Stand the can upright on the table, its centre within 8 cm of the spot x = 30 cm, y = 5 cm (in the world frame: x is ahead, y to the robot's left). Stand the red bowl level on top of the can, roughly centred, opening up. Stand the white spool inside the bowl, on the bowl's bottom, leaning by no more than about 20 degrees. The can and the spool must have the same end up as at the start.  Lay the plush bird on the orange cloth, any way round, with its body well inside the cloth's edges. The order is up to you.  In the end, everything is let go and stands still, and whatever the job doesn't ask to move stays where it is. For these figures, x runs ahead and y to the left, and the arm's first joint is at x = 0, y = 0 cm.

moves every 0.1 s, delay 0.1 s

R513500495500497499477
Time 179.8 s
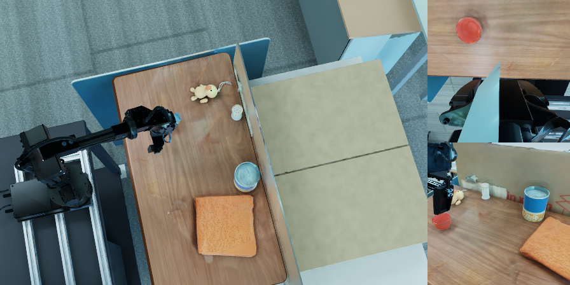C576 R461825333474597501477493597050

R526500487499494497477
R532501485499495498488
R532501483499497499500
R529501485499492497500
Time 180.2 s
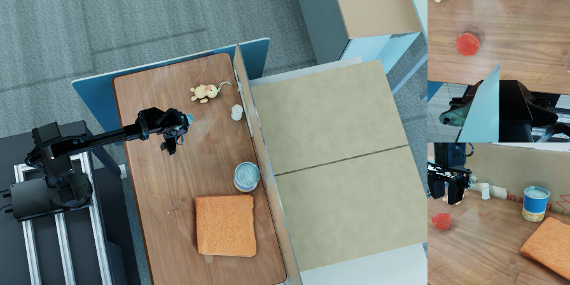C576 R471825332477597501469491595028

R527502486500486495500
R529501486501484494500
R530500485500485494500
R532501484500487494500
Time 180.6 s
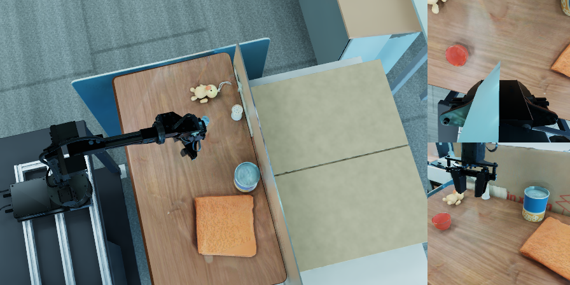C576 R482825328481598500450491586028

R533501484500487494500
R533500484500487494500
R532501484500487494500
R531502485500486494500
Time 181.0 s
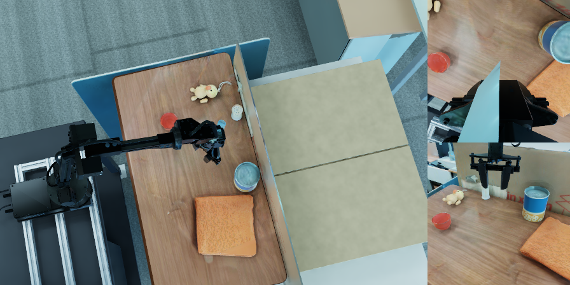C576 R496826324489599500433493573028

R528502485500485494500
R517500489500491496500
R514501489500494498500
R517501491500492498500
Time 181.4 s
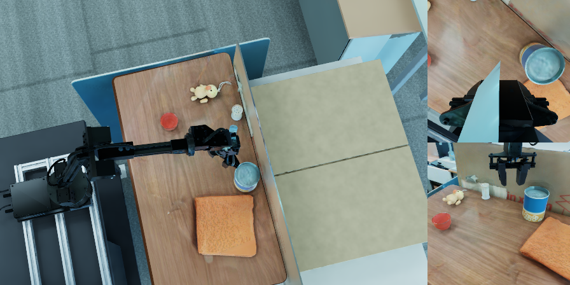C576 R506826320495600501420496560028

R513501491500495498500
R509503491
R509502491499498499500
R508503492
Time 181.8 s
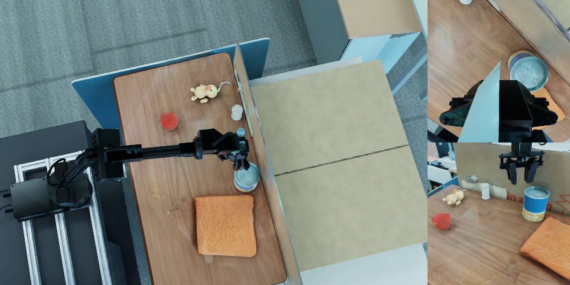C576 R512827319498600501416498554028

R506503492
R505502493499499500500
R505501493
R505502493
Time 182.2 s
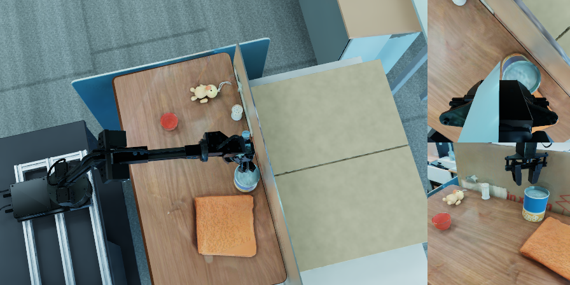C576 R515829318499600502415499552028

R504502493499499500500
R501500494
R499499495
R499498495
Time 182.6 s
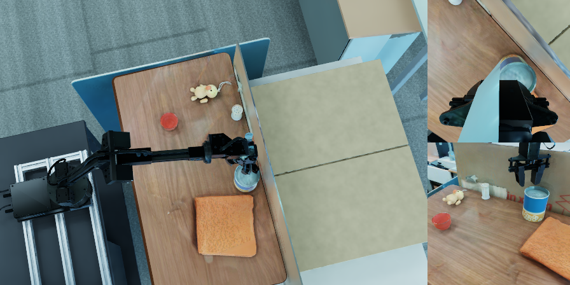C576 R516830317499600502414499552028

R499498496
R499498496
R499499496
R499498496
R499499497
hold
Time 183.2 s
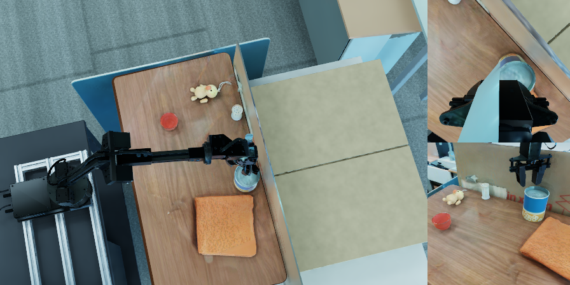C576 R516830316499600502414499552028

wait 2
R499502499499501500500
R498504497498502499500
R497504498
R499505499
R501505500
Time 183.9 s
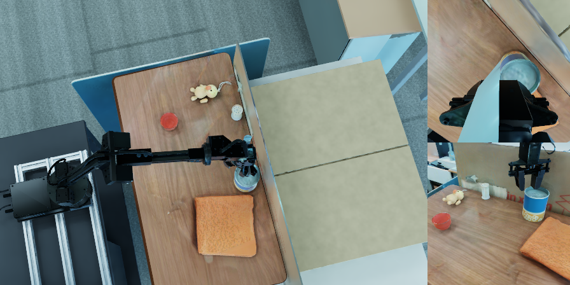C576 R515832316497600501414497552028

R501506500
R501508500500500500500
R500506500
R500507500
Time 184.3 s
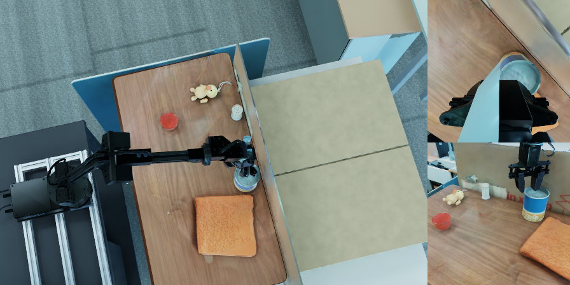C576 R515833316498600501414498552028

R501508500
R502506500
R501508500
R500509500
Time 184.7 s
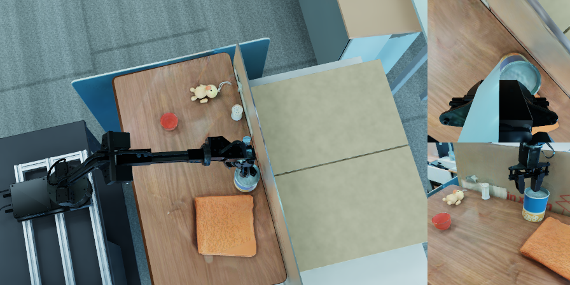C576 R515834316499600501414499552028

R500510500
R500509500
R500510500
R500509500
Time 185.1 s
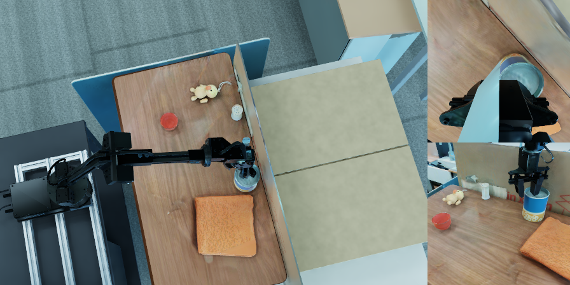C576 R515837316499600501414499552028

R500509500
R501510500
R500510500
R500510500
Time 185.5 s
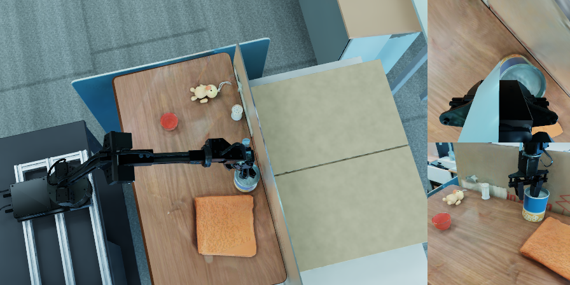C576 R515838316500600501414499552027

R500500500
R500500500500500500500
R500502501
R500502500
R500503500500501500473
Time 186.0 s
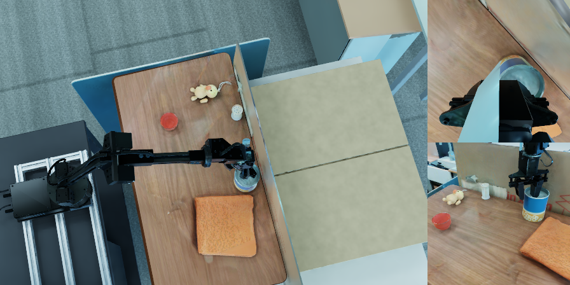C576 R516838316501600501414500552027

R499503501500500501473
R499503501500500501487
R500502501
R500502501
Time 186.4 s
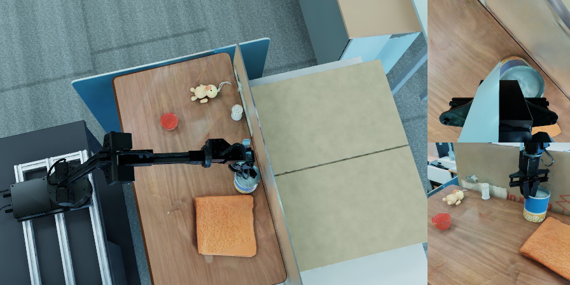C576 R516838316501600501414500552005

R499503501
R501486500500500499496
R502469500
R501474501
R504486501500500497496
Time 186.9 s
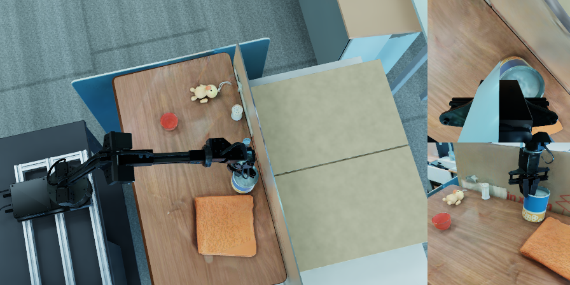C576 R515836316498600501414498552005

R502492500
R501491501
R501491501
R502492501
R501493500
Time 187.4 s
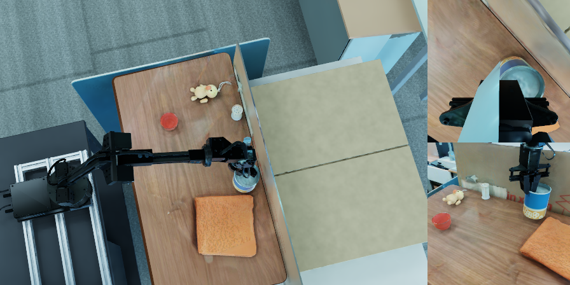C576 R516834316499600501414498552005

R501495501
hold
hold
hold
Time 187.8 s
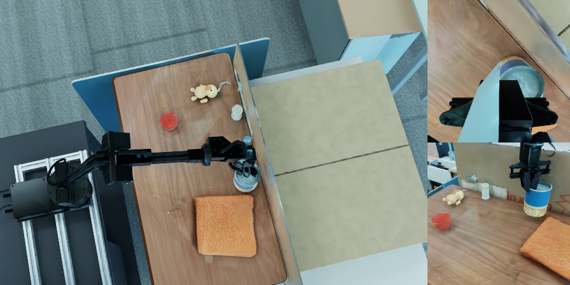C576 R516833316500600501414499552005

hold
R488498510
R476497519500499500496
R483496514
R482498517501497499496
R476500517
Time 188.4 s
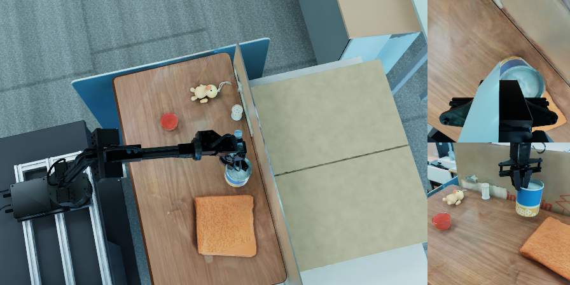C576 R510831319499600501415499552005

R470499520
R470498523
R469499522
R469500521
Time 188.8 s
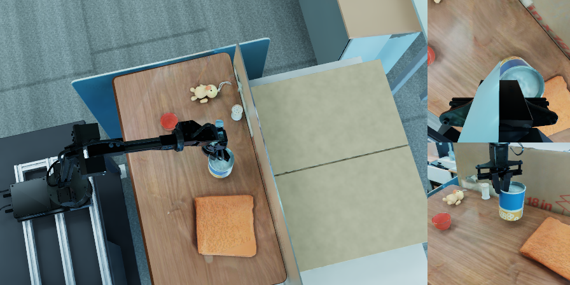C576 R498831325499600501415499553005

R470503520500498500496
R473504519
R481503513
R486507509
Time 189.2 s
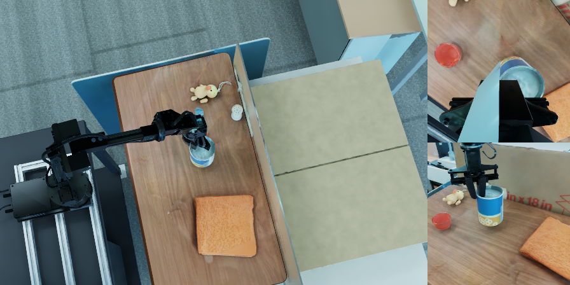C576 R487831332498600500415499552005

R490512508
R490513507
R491511506
R493508505
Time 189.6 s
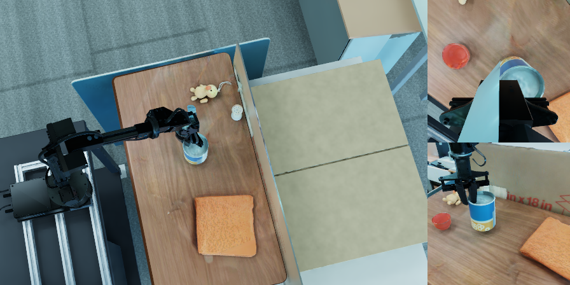C576 R483835334499600500415499552005

R496507504500499501496
R498508503
R499510502
R498511502
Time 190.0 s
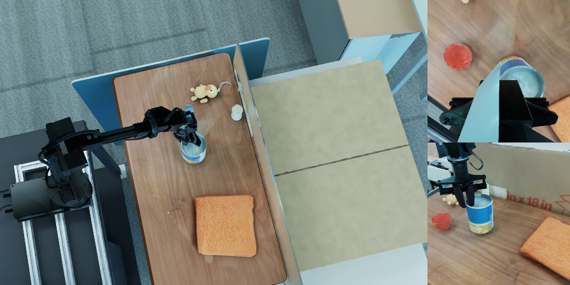C576 R482836335499600501415499552005

R497510502
R498508501500500502520
R499506501499499502520
R499505502500499501513
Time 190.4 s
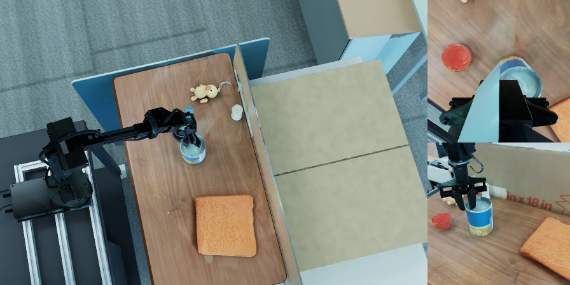C576 R482838335500600501415499552016

R498504502
R498504502
R498504502
R499503502
hold
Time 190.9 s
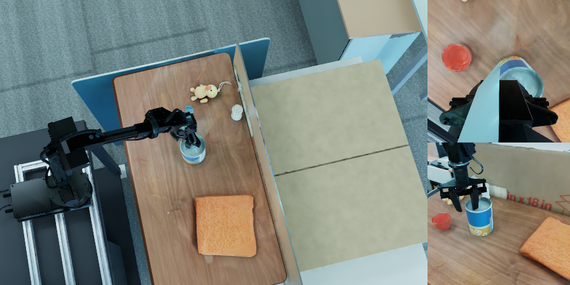C576 R482838335499600500415499552023

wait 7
R501493500
R502486500501500498500
R502484501
R501483500
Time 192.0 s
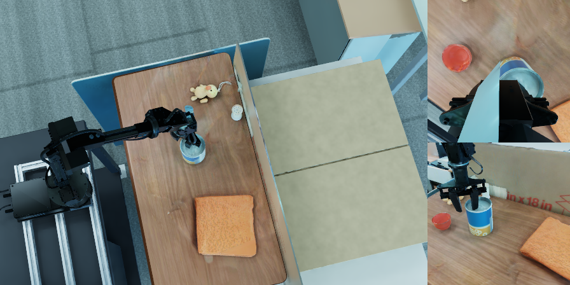C576 R482838335499600500414499552023

R500482512500492500500
R499485524499484501500
R493496527500481500500
R488506524500480500500
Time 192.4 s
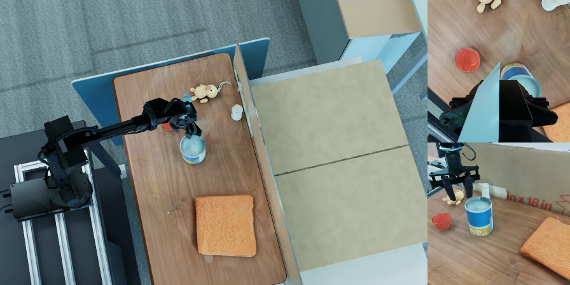C576 R482832341499600501408499540023

R486514517499481501500
R487515514500484501500
R491511510500488501500
R495510506500492500500
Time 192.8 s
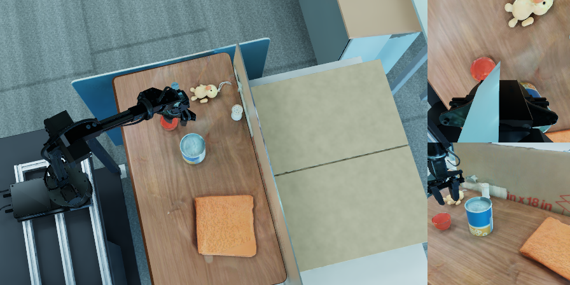C576 R478837348499600500401499516023

R497510503500494500500
R497509502500495500500
R498507502500496500500
R498506501500497500500
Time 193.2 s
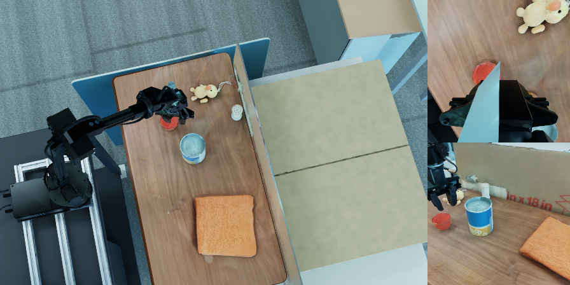C576 R477841349499600500400499508023

R498507501500496500500
R498507501500496500500
R498506502499497500500
R498503501
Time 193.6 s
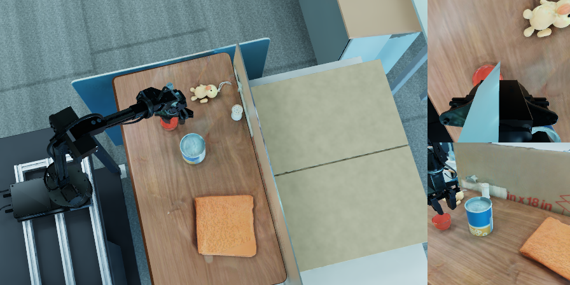C576 R476844350499600500400499504023

hold
hold
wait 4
R503508497
R505517494500501500500
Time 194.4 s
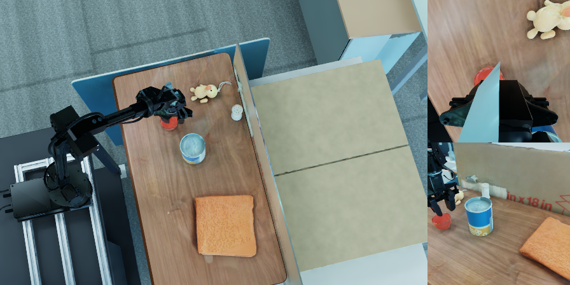C576 R476845351499600500400499502023

R503518494
R501514496
R502507497500501500477
R502503497500501500477
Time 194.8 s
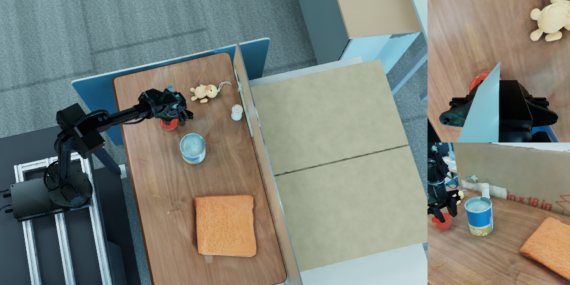C576 R476850351499600500400499502017

R502502497500501500490
R502501497500501500494
R501501497499501501494
R502501497500501501494
R503494499500501500494
R504487500501501499494
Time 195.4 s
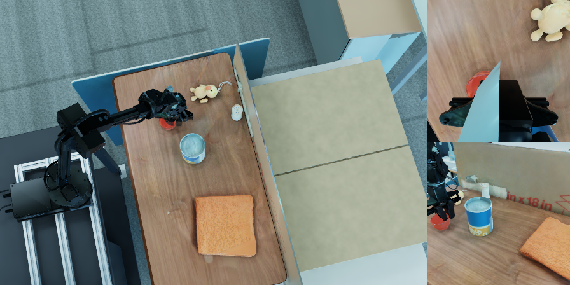C576 R476850351500600500400500502007

R503479500
R502473499
R503478501
R503489502
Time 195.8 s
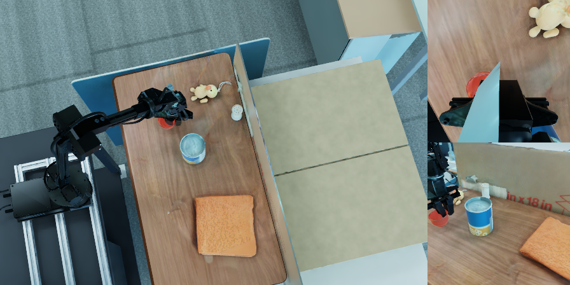C576 R476846350498600500400498502007

R502496501
R501496500
R500496500
R501496500
R501497500
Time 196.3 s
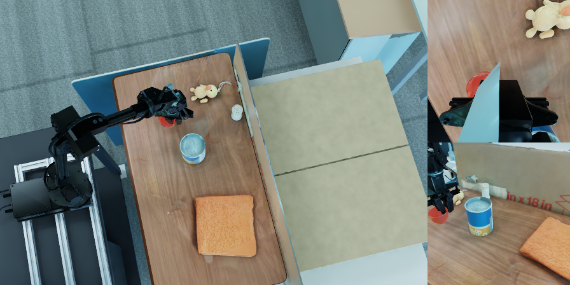C576 R476845350499600500400499502007

R501497501
hold
hold
hold
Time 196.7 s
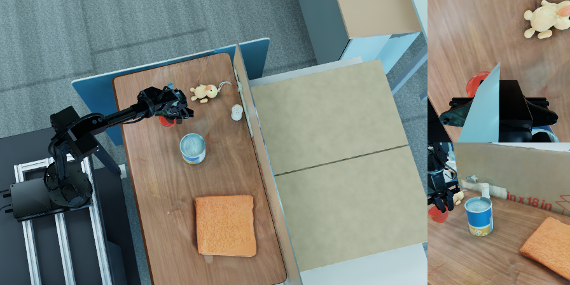C576 R476844350499600500400499502007

hold
R500488499500498500494
R501477498500496500494
R505470497501495499494
R506470495501494499494
R510473489501494499494
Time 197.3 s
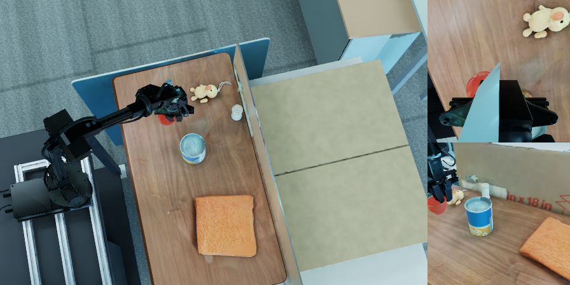C576 R477835349498600500400498495007

R513476485500494499494
R517487481500495500494
R520495478500495501494
R521500475499495501494
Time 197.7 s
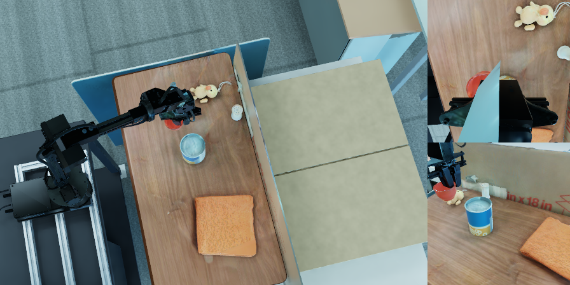C576 R483826343500600500401500484007

R520502476500495500494
R512505485
R510509489499499501494
R511510490499497500494
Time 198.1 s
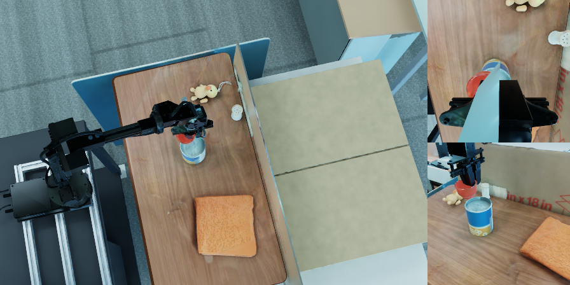C576 R490826335501600501403501478007

R511511489500498500494
R508508492
R504509497
R501511500
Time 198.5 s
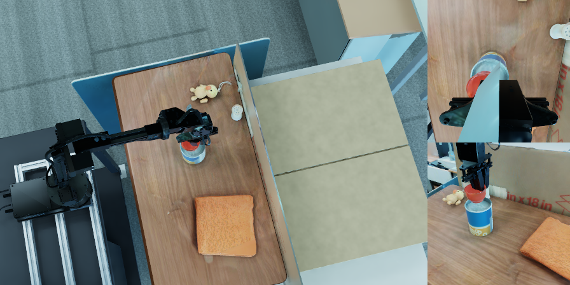C576 R493828332500600500403500475007

R499512500
R499513500499500502494
R498513500
R498513500
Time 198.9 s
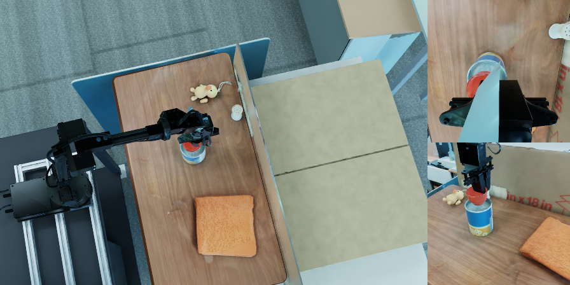C576 R493830332500600501403501475007

R499511501
R500508500500500501518
R499506500500500501518
R499505501500500501513
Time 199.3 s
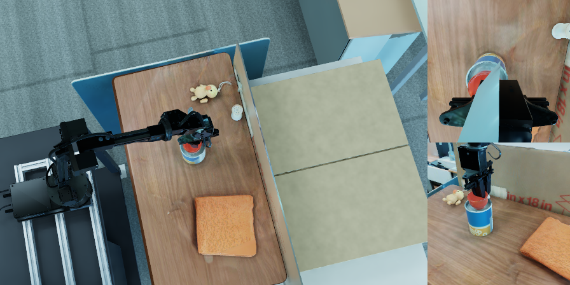C576 R493832332500600500403500475016

R499504500
R500505500
R500505500
R499504500
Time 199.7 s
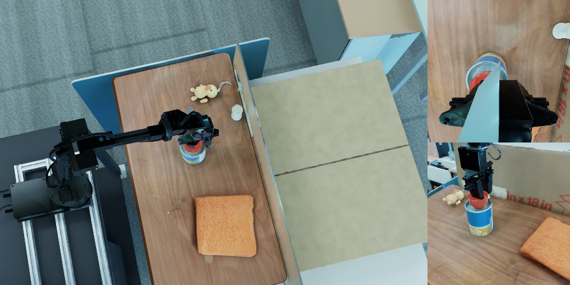C576 R493833332499600500403499475023

R500502500
hold
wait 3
R502492500501500499500
R502485501501500498500
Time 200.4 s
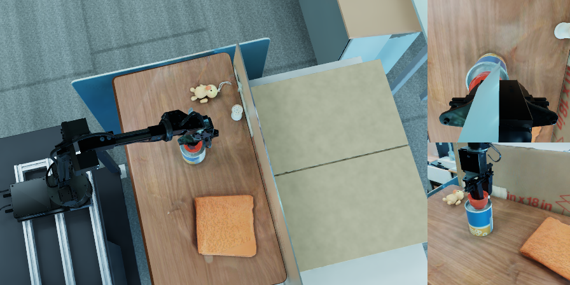C576 R493834332499600500403499475023

R501481499
R500480499
R506482507500492500526
R512487514500484501526
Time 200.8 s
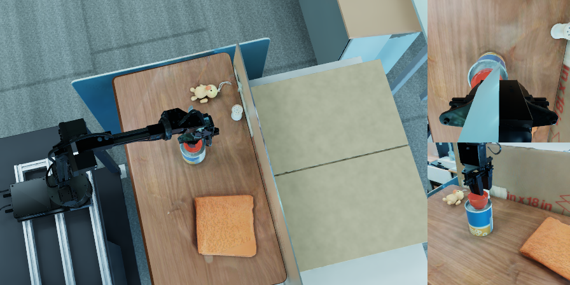C576 R494829332499600500404499473029

R514493518500484500514
R512501518499485501500
R509502517500483501500
R506501516500482501500
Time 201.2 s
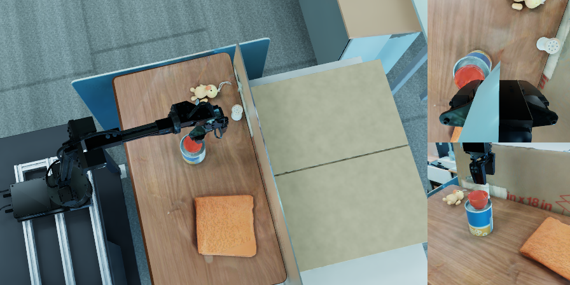C576 R500826336501600501412501453049

R504503515499483502500
R505504517500483501500
R505506519500482501500
R506507519499482501500
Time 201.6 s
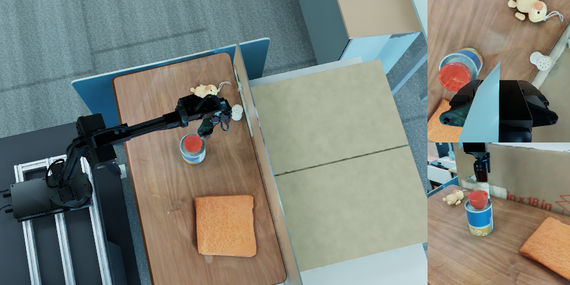C576 R504827341501600501426501433049

R506506520499482501500
R505508519499483501500
R504506517499482501500
R503506514499482501500
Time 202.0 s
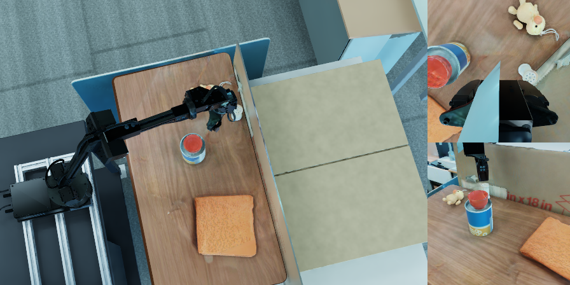C576 R507830348501600501444501417049

R502506514499483501500
R502505513499484501500
R501507513500489501500
R501507512500494500500
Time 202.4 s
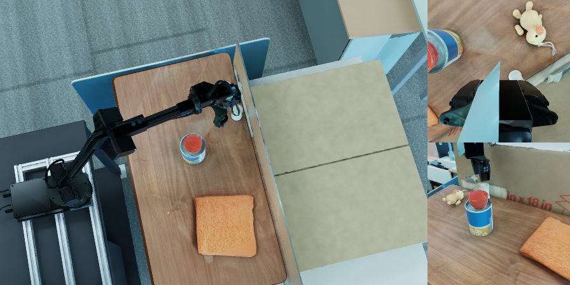C576 R510832352500600501464501407049

R501505510500496500500
R501504509500496500500
R500504509500495500500
R500504510500495500500
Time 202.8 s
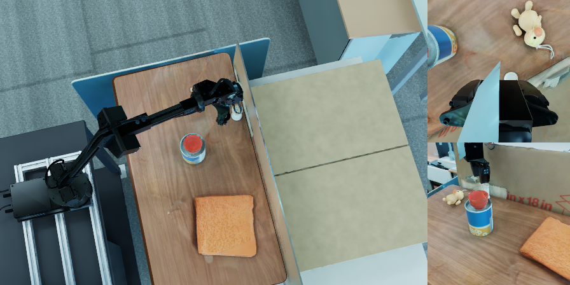C576 R511835354500600501468500405049

R501504510500496499500
R499502508
R498501506
R498499506
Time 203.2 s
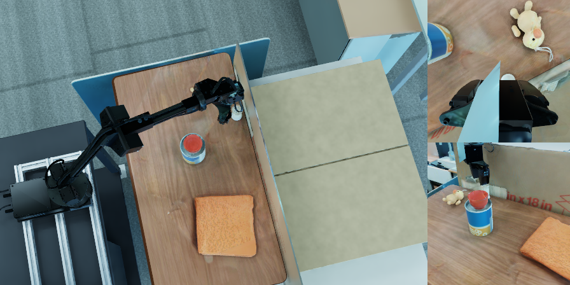C576 R511837355500600500471500404049

R499499505
R498499505
R499499504
R500499502
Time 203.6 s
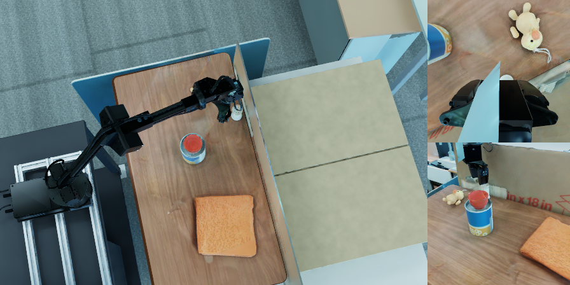C576 R511836357500600501472501404049

hold
hold
hold
R507505497500501501500
R514510495500502501500
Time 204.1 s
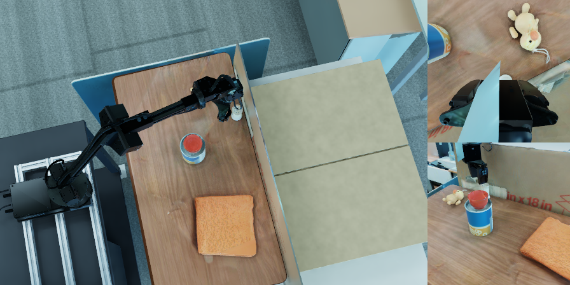C576 R511836357501600501472501404049

R517513496
R518514499
R511520497
R503527494499502503500
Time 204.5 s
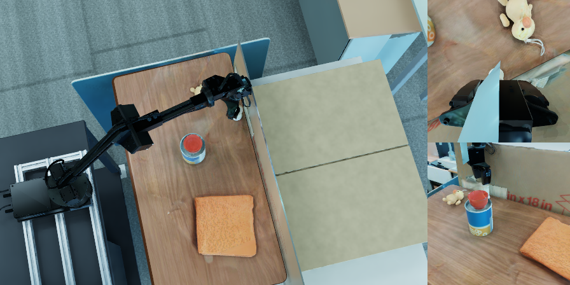C576 R517841360502600501474502404049

R500522493
R500515494
R501507494500502501471
R501503494500501500471
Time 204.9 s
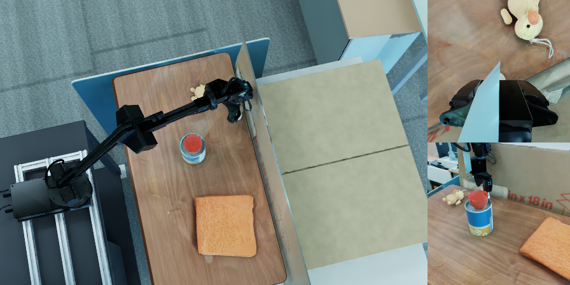C576 R517847360500600500473500404043

R501502494500502500484
R501502494500502501493
R501501494500501501493
R501501494500502501493
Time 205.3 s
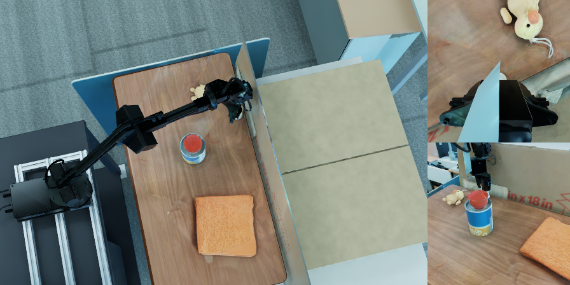C576 R517848360501600501473501404028

R499495494
R498488494
R494479500
R489475504500500501490
R493479506
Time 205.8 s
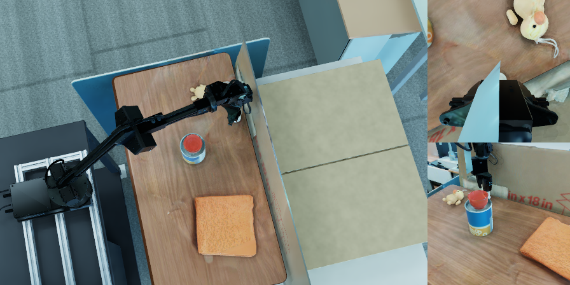C576 R516846357498600500472499404028

R497488505
R498496504
R497497504
R498497503
R498497503
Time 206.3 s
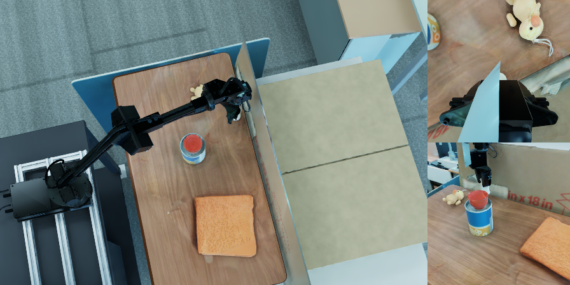C576 R516842357499600500472500404028

R499498503
R499498503
R499498502
R499500502
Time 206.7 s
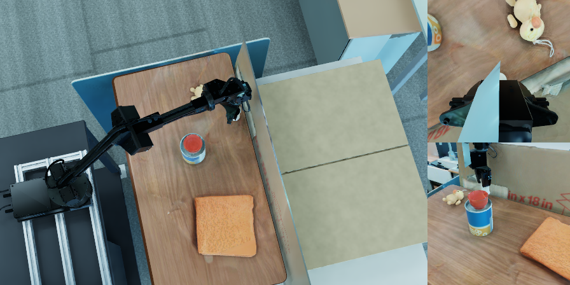C576 R516842357499600500472499404028

R499500502
hold
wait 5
R494489496
R487479493
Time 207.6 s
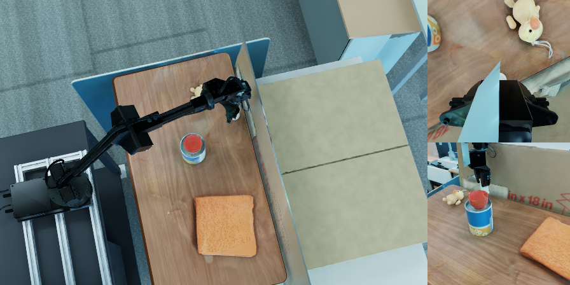C576 R515841357499600500473499404028

R485474486
R486474479501501500490
R486477477
R485478477
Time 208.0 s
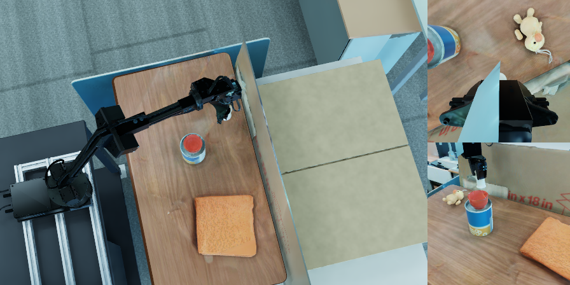C576 R508831354499600500473500404028

R486479474
R485481473
R485482472
R484483472
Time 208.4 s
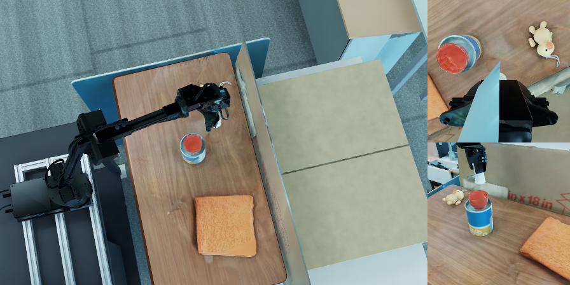C576 R502823346500600500473500404028

R483486472
R482489473501501499490
R480499476
R480507480
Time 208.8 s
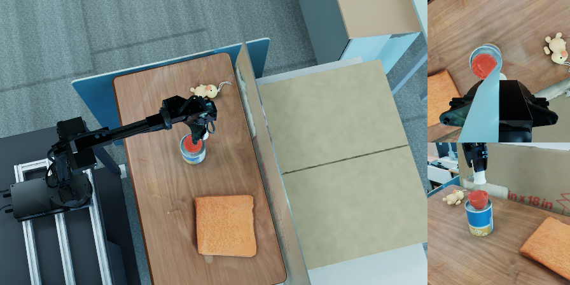C576 R494818336499600500473499404028

R488507487
R496511494
R501516496
R501516496500501501490
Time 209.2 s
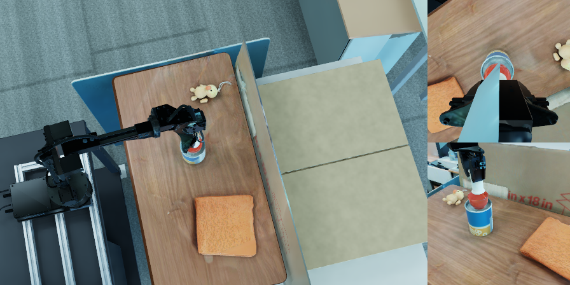C576 R489821333500600500473500404028

R502514497
R502511497
R501512497
R502511497
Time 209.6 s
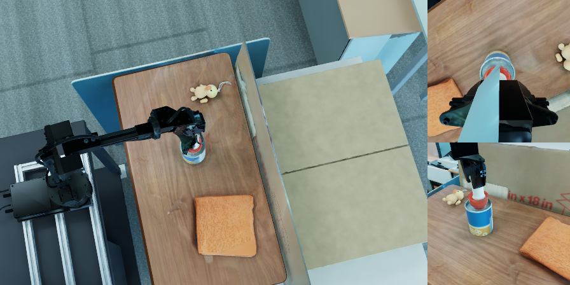C576 R489824333501600500473501404028

R502511497500502501490
R501512497
R501511497
R500508497500501501518
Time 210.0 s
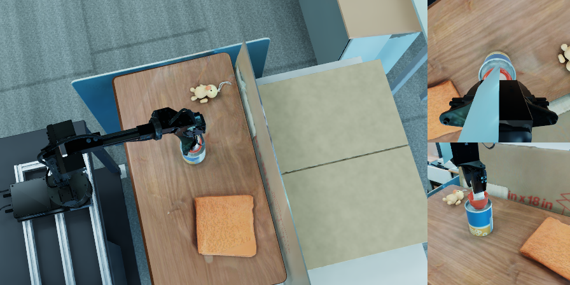C576 R489827333500600500473500404028

R502505497500501500518
R502504497500502500512
R501504497
R502504496
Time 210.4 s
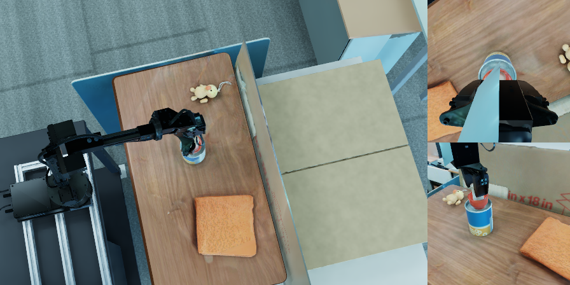C576 R489828333500600500473500404044

R502504497
R501503497
R501501498
R500501498
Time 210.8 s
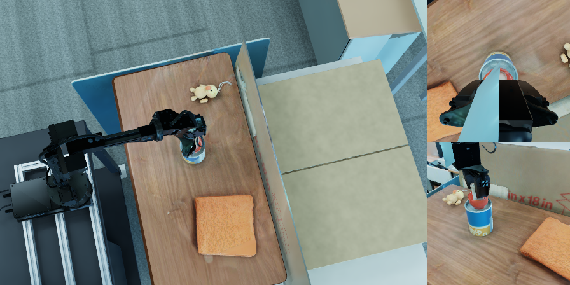C576 R490829332500600500472500404044

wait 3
R502493500
R502486500501500498500
R501479499501499499500
R500473500
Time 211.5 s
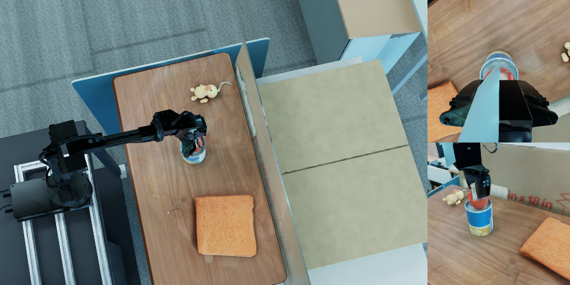C576 R490828332499600500471500404044

R502474512500496499505
R503479523500492500505
R505492530500492501500
R506502537500491500500
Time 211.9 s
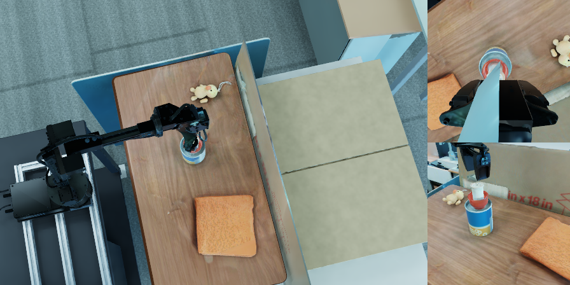C576 R492818335501600501474501403049

R506511536499489501500
R507512534499488499500
R507514534499490499500
R506515535500492500500
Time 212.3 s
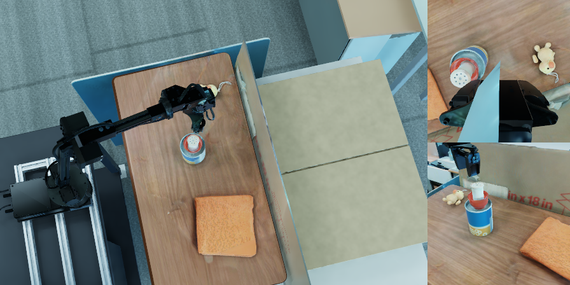C576 R495823347500600500485500401049

R506516534500491500500
R505516534500490500500
R506517533500490500500
R505518534500488500500
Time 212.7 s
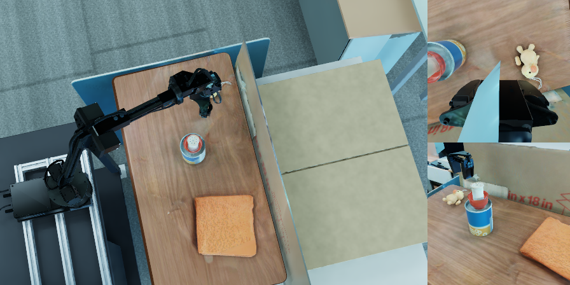C576 R498829359500600500495500400049

R502511522500492499500
R500510519500495500500
R502510520500496500500
R502512520500497500500
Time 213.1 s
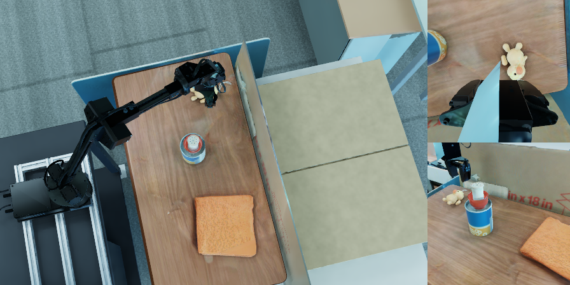C576 R501834367500600501502501400049

R498508515499497500500
R498507512499496500500
R499507510500496499500
R498507510500497500500
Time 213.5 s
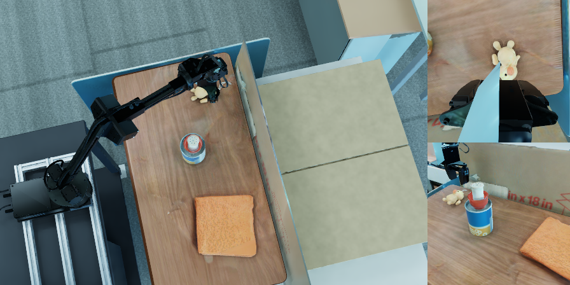C576 R502838371500600501505501400049

R498505509
R498505509500497500500
R498505509500496499500
R498506510500496499500
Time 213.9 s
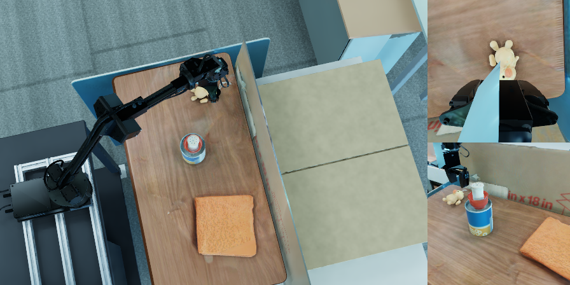C576 R502841372499600500505500400049

R497504509500497500500
R498501508
R498499506
R497498506
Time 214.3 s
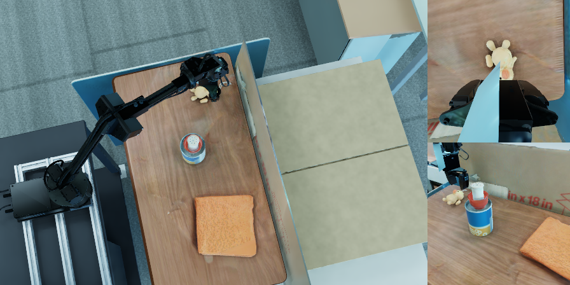C576 R502843373499600500506500400049

R498498505
R498498505
R497500504
R498499503
hold
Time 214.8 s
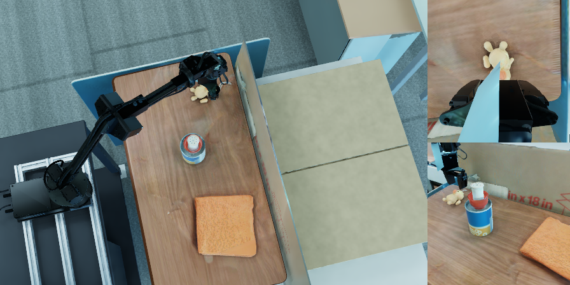C576 R501843375500600500508500400049

hold
hold
R499512499
R498524499500500501500
R496529497499500503500
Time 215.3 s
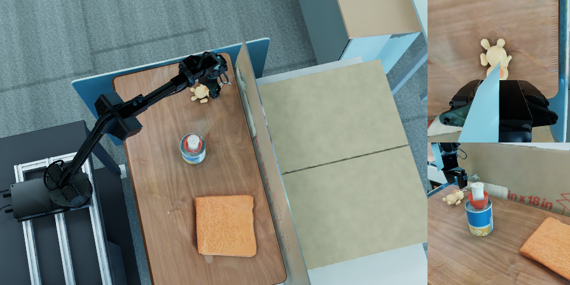C576 R502844375502600502508502400049

R496529497498500503500
R498520497
R498514498
R499508498499500501465
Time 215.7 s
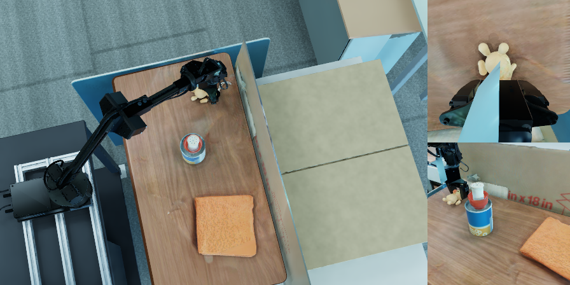C576 R502853375500600501509501400049

R499505498499500501465
R499502499500501500479
R499502499500501500490
R499502499500500500490
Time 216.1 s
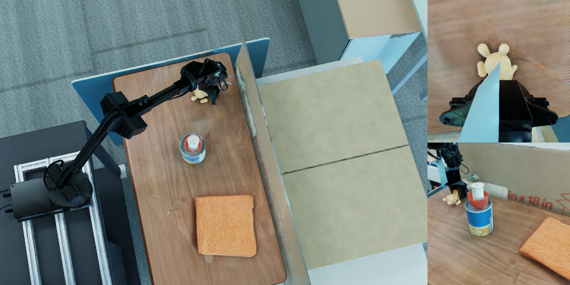C576 R502854375500600501509501400025

R499501499500500501490
R500490499500500500490
R502479501
R502475501
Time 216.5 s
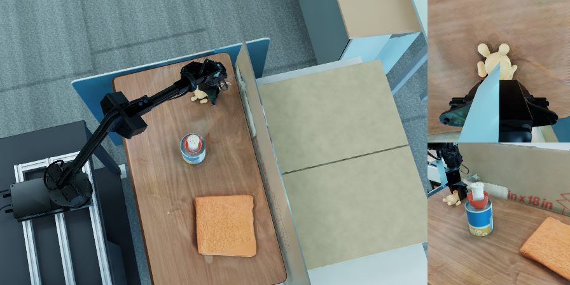C576 R501855375499600500509500400025

R502475501
R501482501
R501491500
R500497500
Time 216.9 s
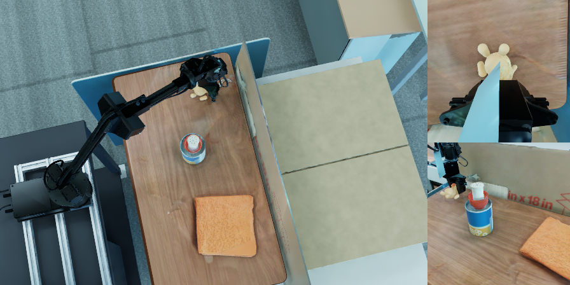C576 R501848375499600500509500400025

R500497500
R500496500
R500497500
R500497500
hold
R501498500
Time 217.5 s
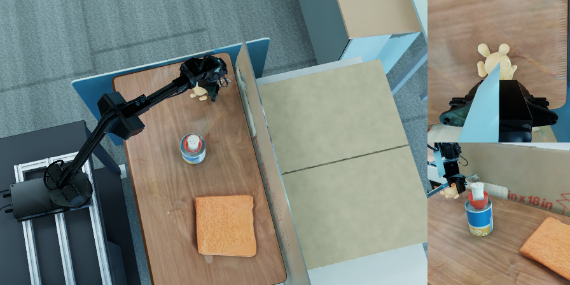C576 R501848375499600500509500400025

hold
hold
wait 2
R502487496500503500490
R504473492501507500490
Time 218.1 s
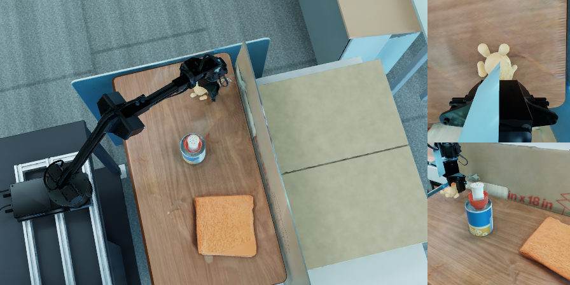C576 R501847375499600500509500400025

R506465489501508499490
R505464488501507499490
R505470480500506499490
R505474473499506500490
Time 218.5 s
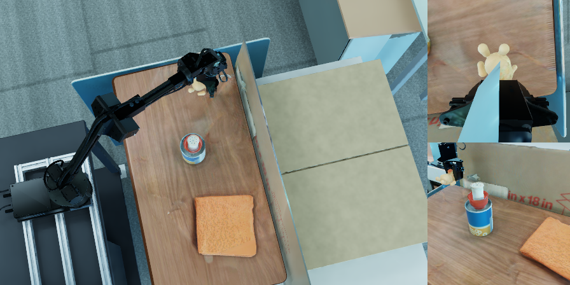C576 R501835373499600500505500400025

R505478468500507501490
R506480467500507500490
R506483464500508500490
R506486464500509500490
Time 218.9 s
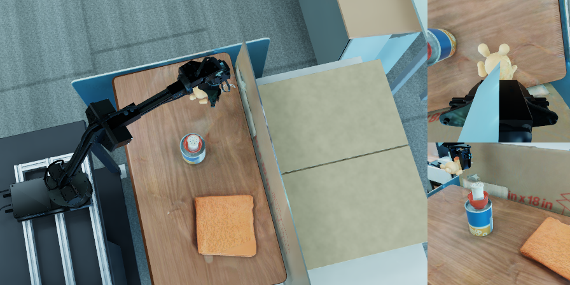C576 R503825362499600500496500400025

R506489461500511500490
R505490461500512500490
R506492461500511500490
R507494462501509499490
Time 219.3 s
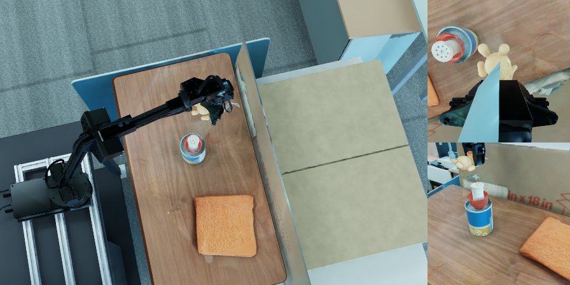C576 R505820349500600500484500401025

R506497461501509500490
R506498459500509500490
R506498460500508500490
R505500459500508500490
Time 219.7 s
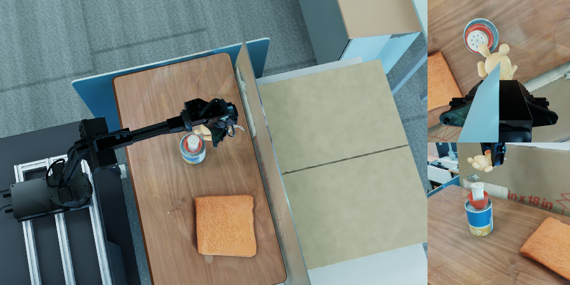C576 R507818334499600500474500403025

R506500459500508500490
R506501460500508500490
R505505460500508500490
R505509460500509501490
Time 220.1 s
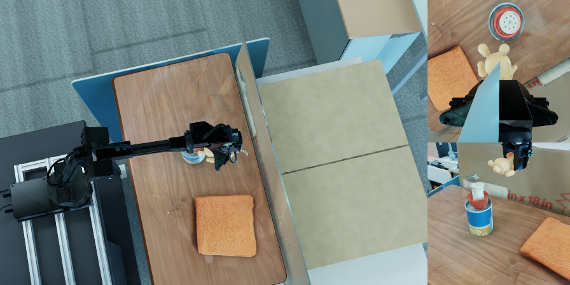C576 R509818320499600500466500406025

R507507460500510499490
R509506459500510498490
R507509460500511499490
R506513461500513500490
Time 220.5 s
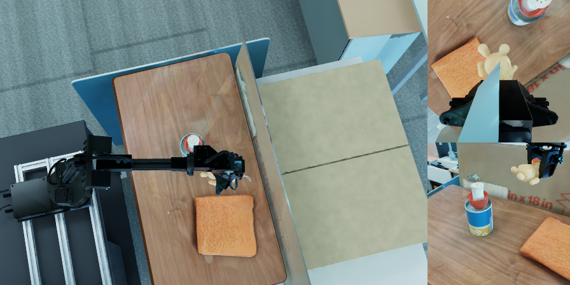C576 R511819305500600500456500410025

R506518462500511500490
R506520463500508499490
R503524466500507501490
R500530469501507502490
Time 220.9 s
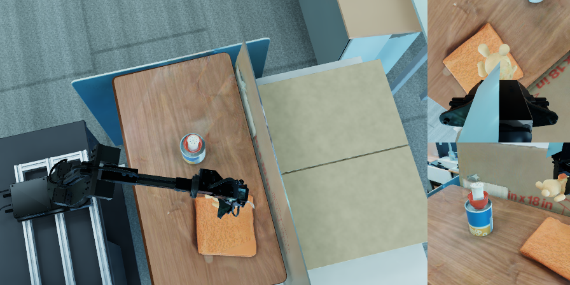C576 R513824292501600500446500416025

R499522480501505501490
R500523482500505501490
R501530482500507500490
R500537482500508501490
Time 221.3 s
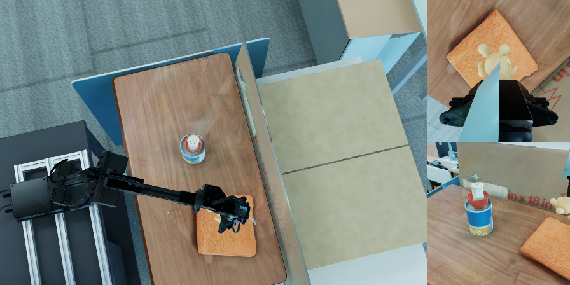C576 R515832285502600500441501419025

R498535484501508502490
R498525489501506501490
R498522493500504501490
R498521495500504501490
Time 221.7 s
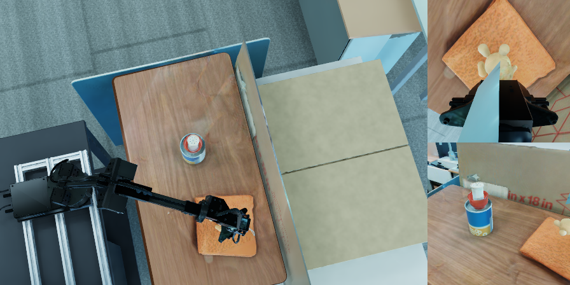C576 R515842281500600500437500423025

R498520495500504501490
R498518495500504501490
R498514496500504500490
R497513495501504500490
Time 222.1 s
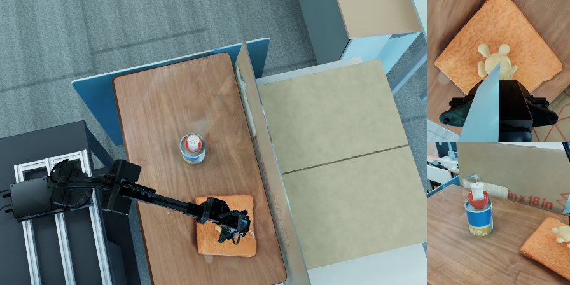C576 R515848281500600500434500424025

R498512495
R498512495
R498513496
R498511496
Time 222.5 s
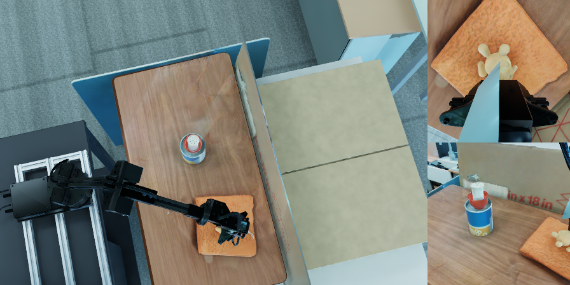C576 R515850280501600500434501425025

R498508496500502501523
R498506496500502500523
R498504496500502500514
R498504497
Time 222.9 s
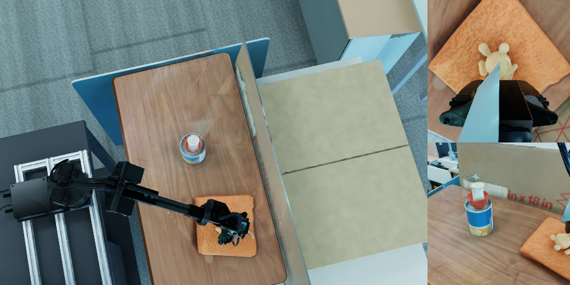C576 R515852280500600500434500425046

R498504497
R499504497
R499503498
hold
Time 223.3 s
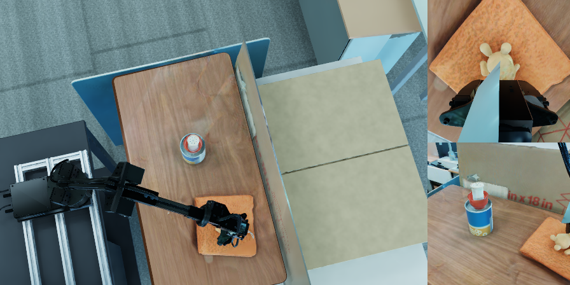C576 R514853279500600500433500426046

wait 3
R502492499
R503484498500500498500
R503478499
R501476500
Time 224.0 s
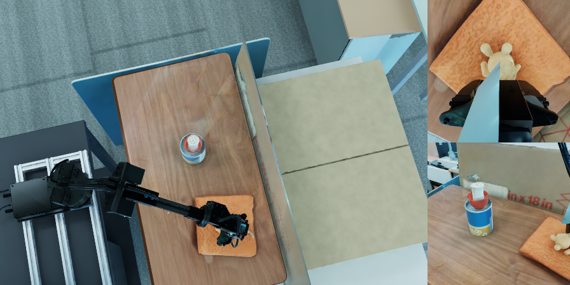C576 R514852279499600500432500426046

R502472499
R502472499
R498474512500499500500
R495474525500498501500
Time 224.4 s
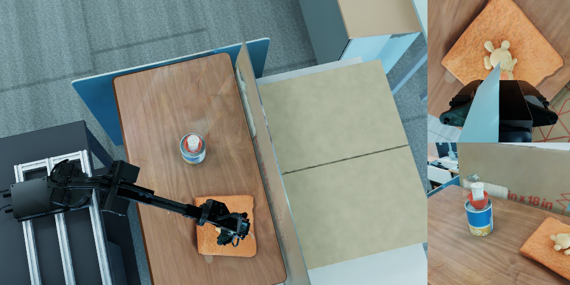C576 R514844279499600500432500427046

R495478530
R496484531500497500500
R495489527
R496492516
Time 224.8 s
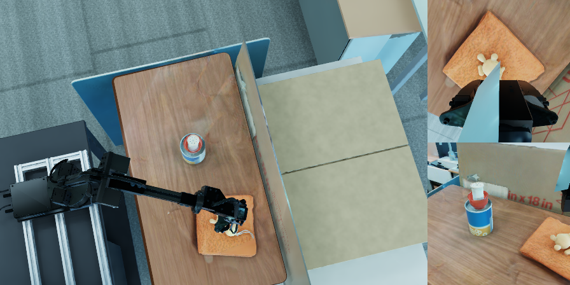C576 R513837287500600500431500427046

R497493514
R497494514
R497495515500498499500
R498494514
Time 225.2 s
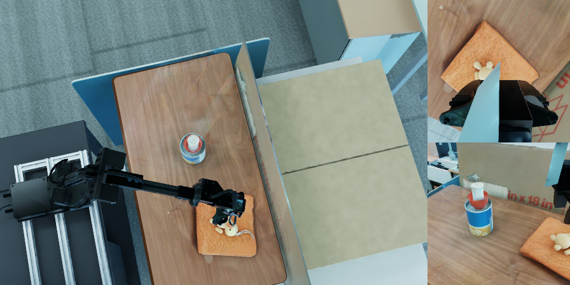C576 R511836291499600500431500428046

R498494513
R500495513
R500495513
R499495512
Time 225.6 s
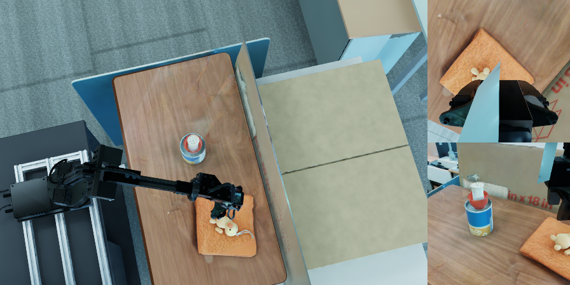C576 R510835294499600500431500428046

R499495509
R500496506
R500496505
R500496505
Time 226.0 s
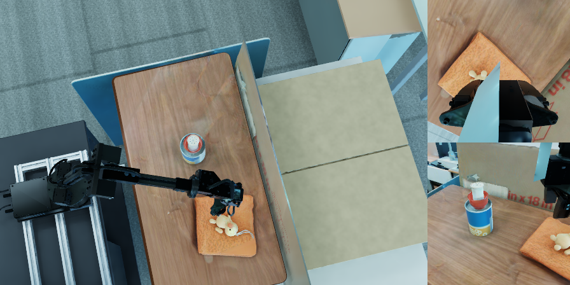C576 R510834295499600500431500427046

R500497505
R500497505
R500497504
R500498502
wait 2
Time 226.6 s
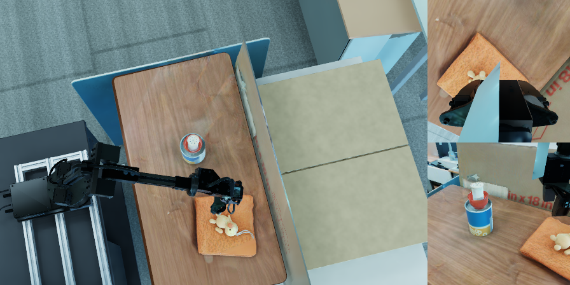C576 R510834296500600500432500427046

hold
hold
hold
hold
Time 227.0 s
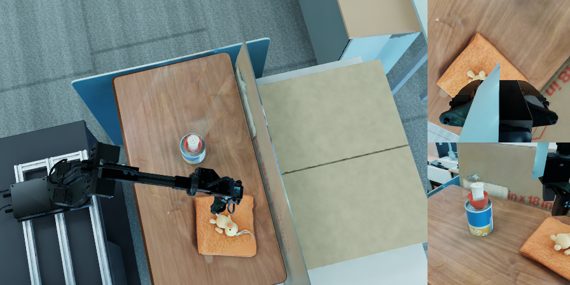C576 R510834296500600500432500426046

hold
hold
hold
hold
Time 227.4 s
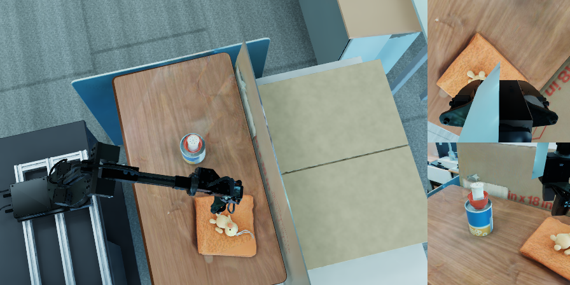C576 R510833296500600500432500426046

hold
hold
hold
hold
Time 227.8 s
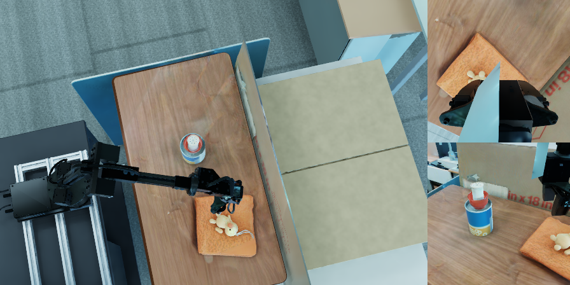C576 R510833296500600500432500426046

done
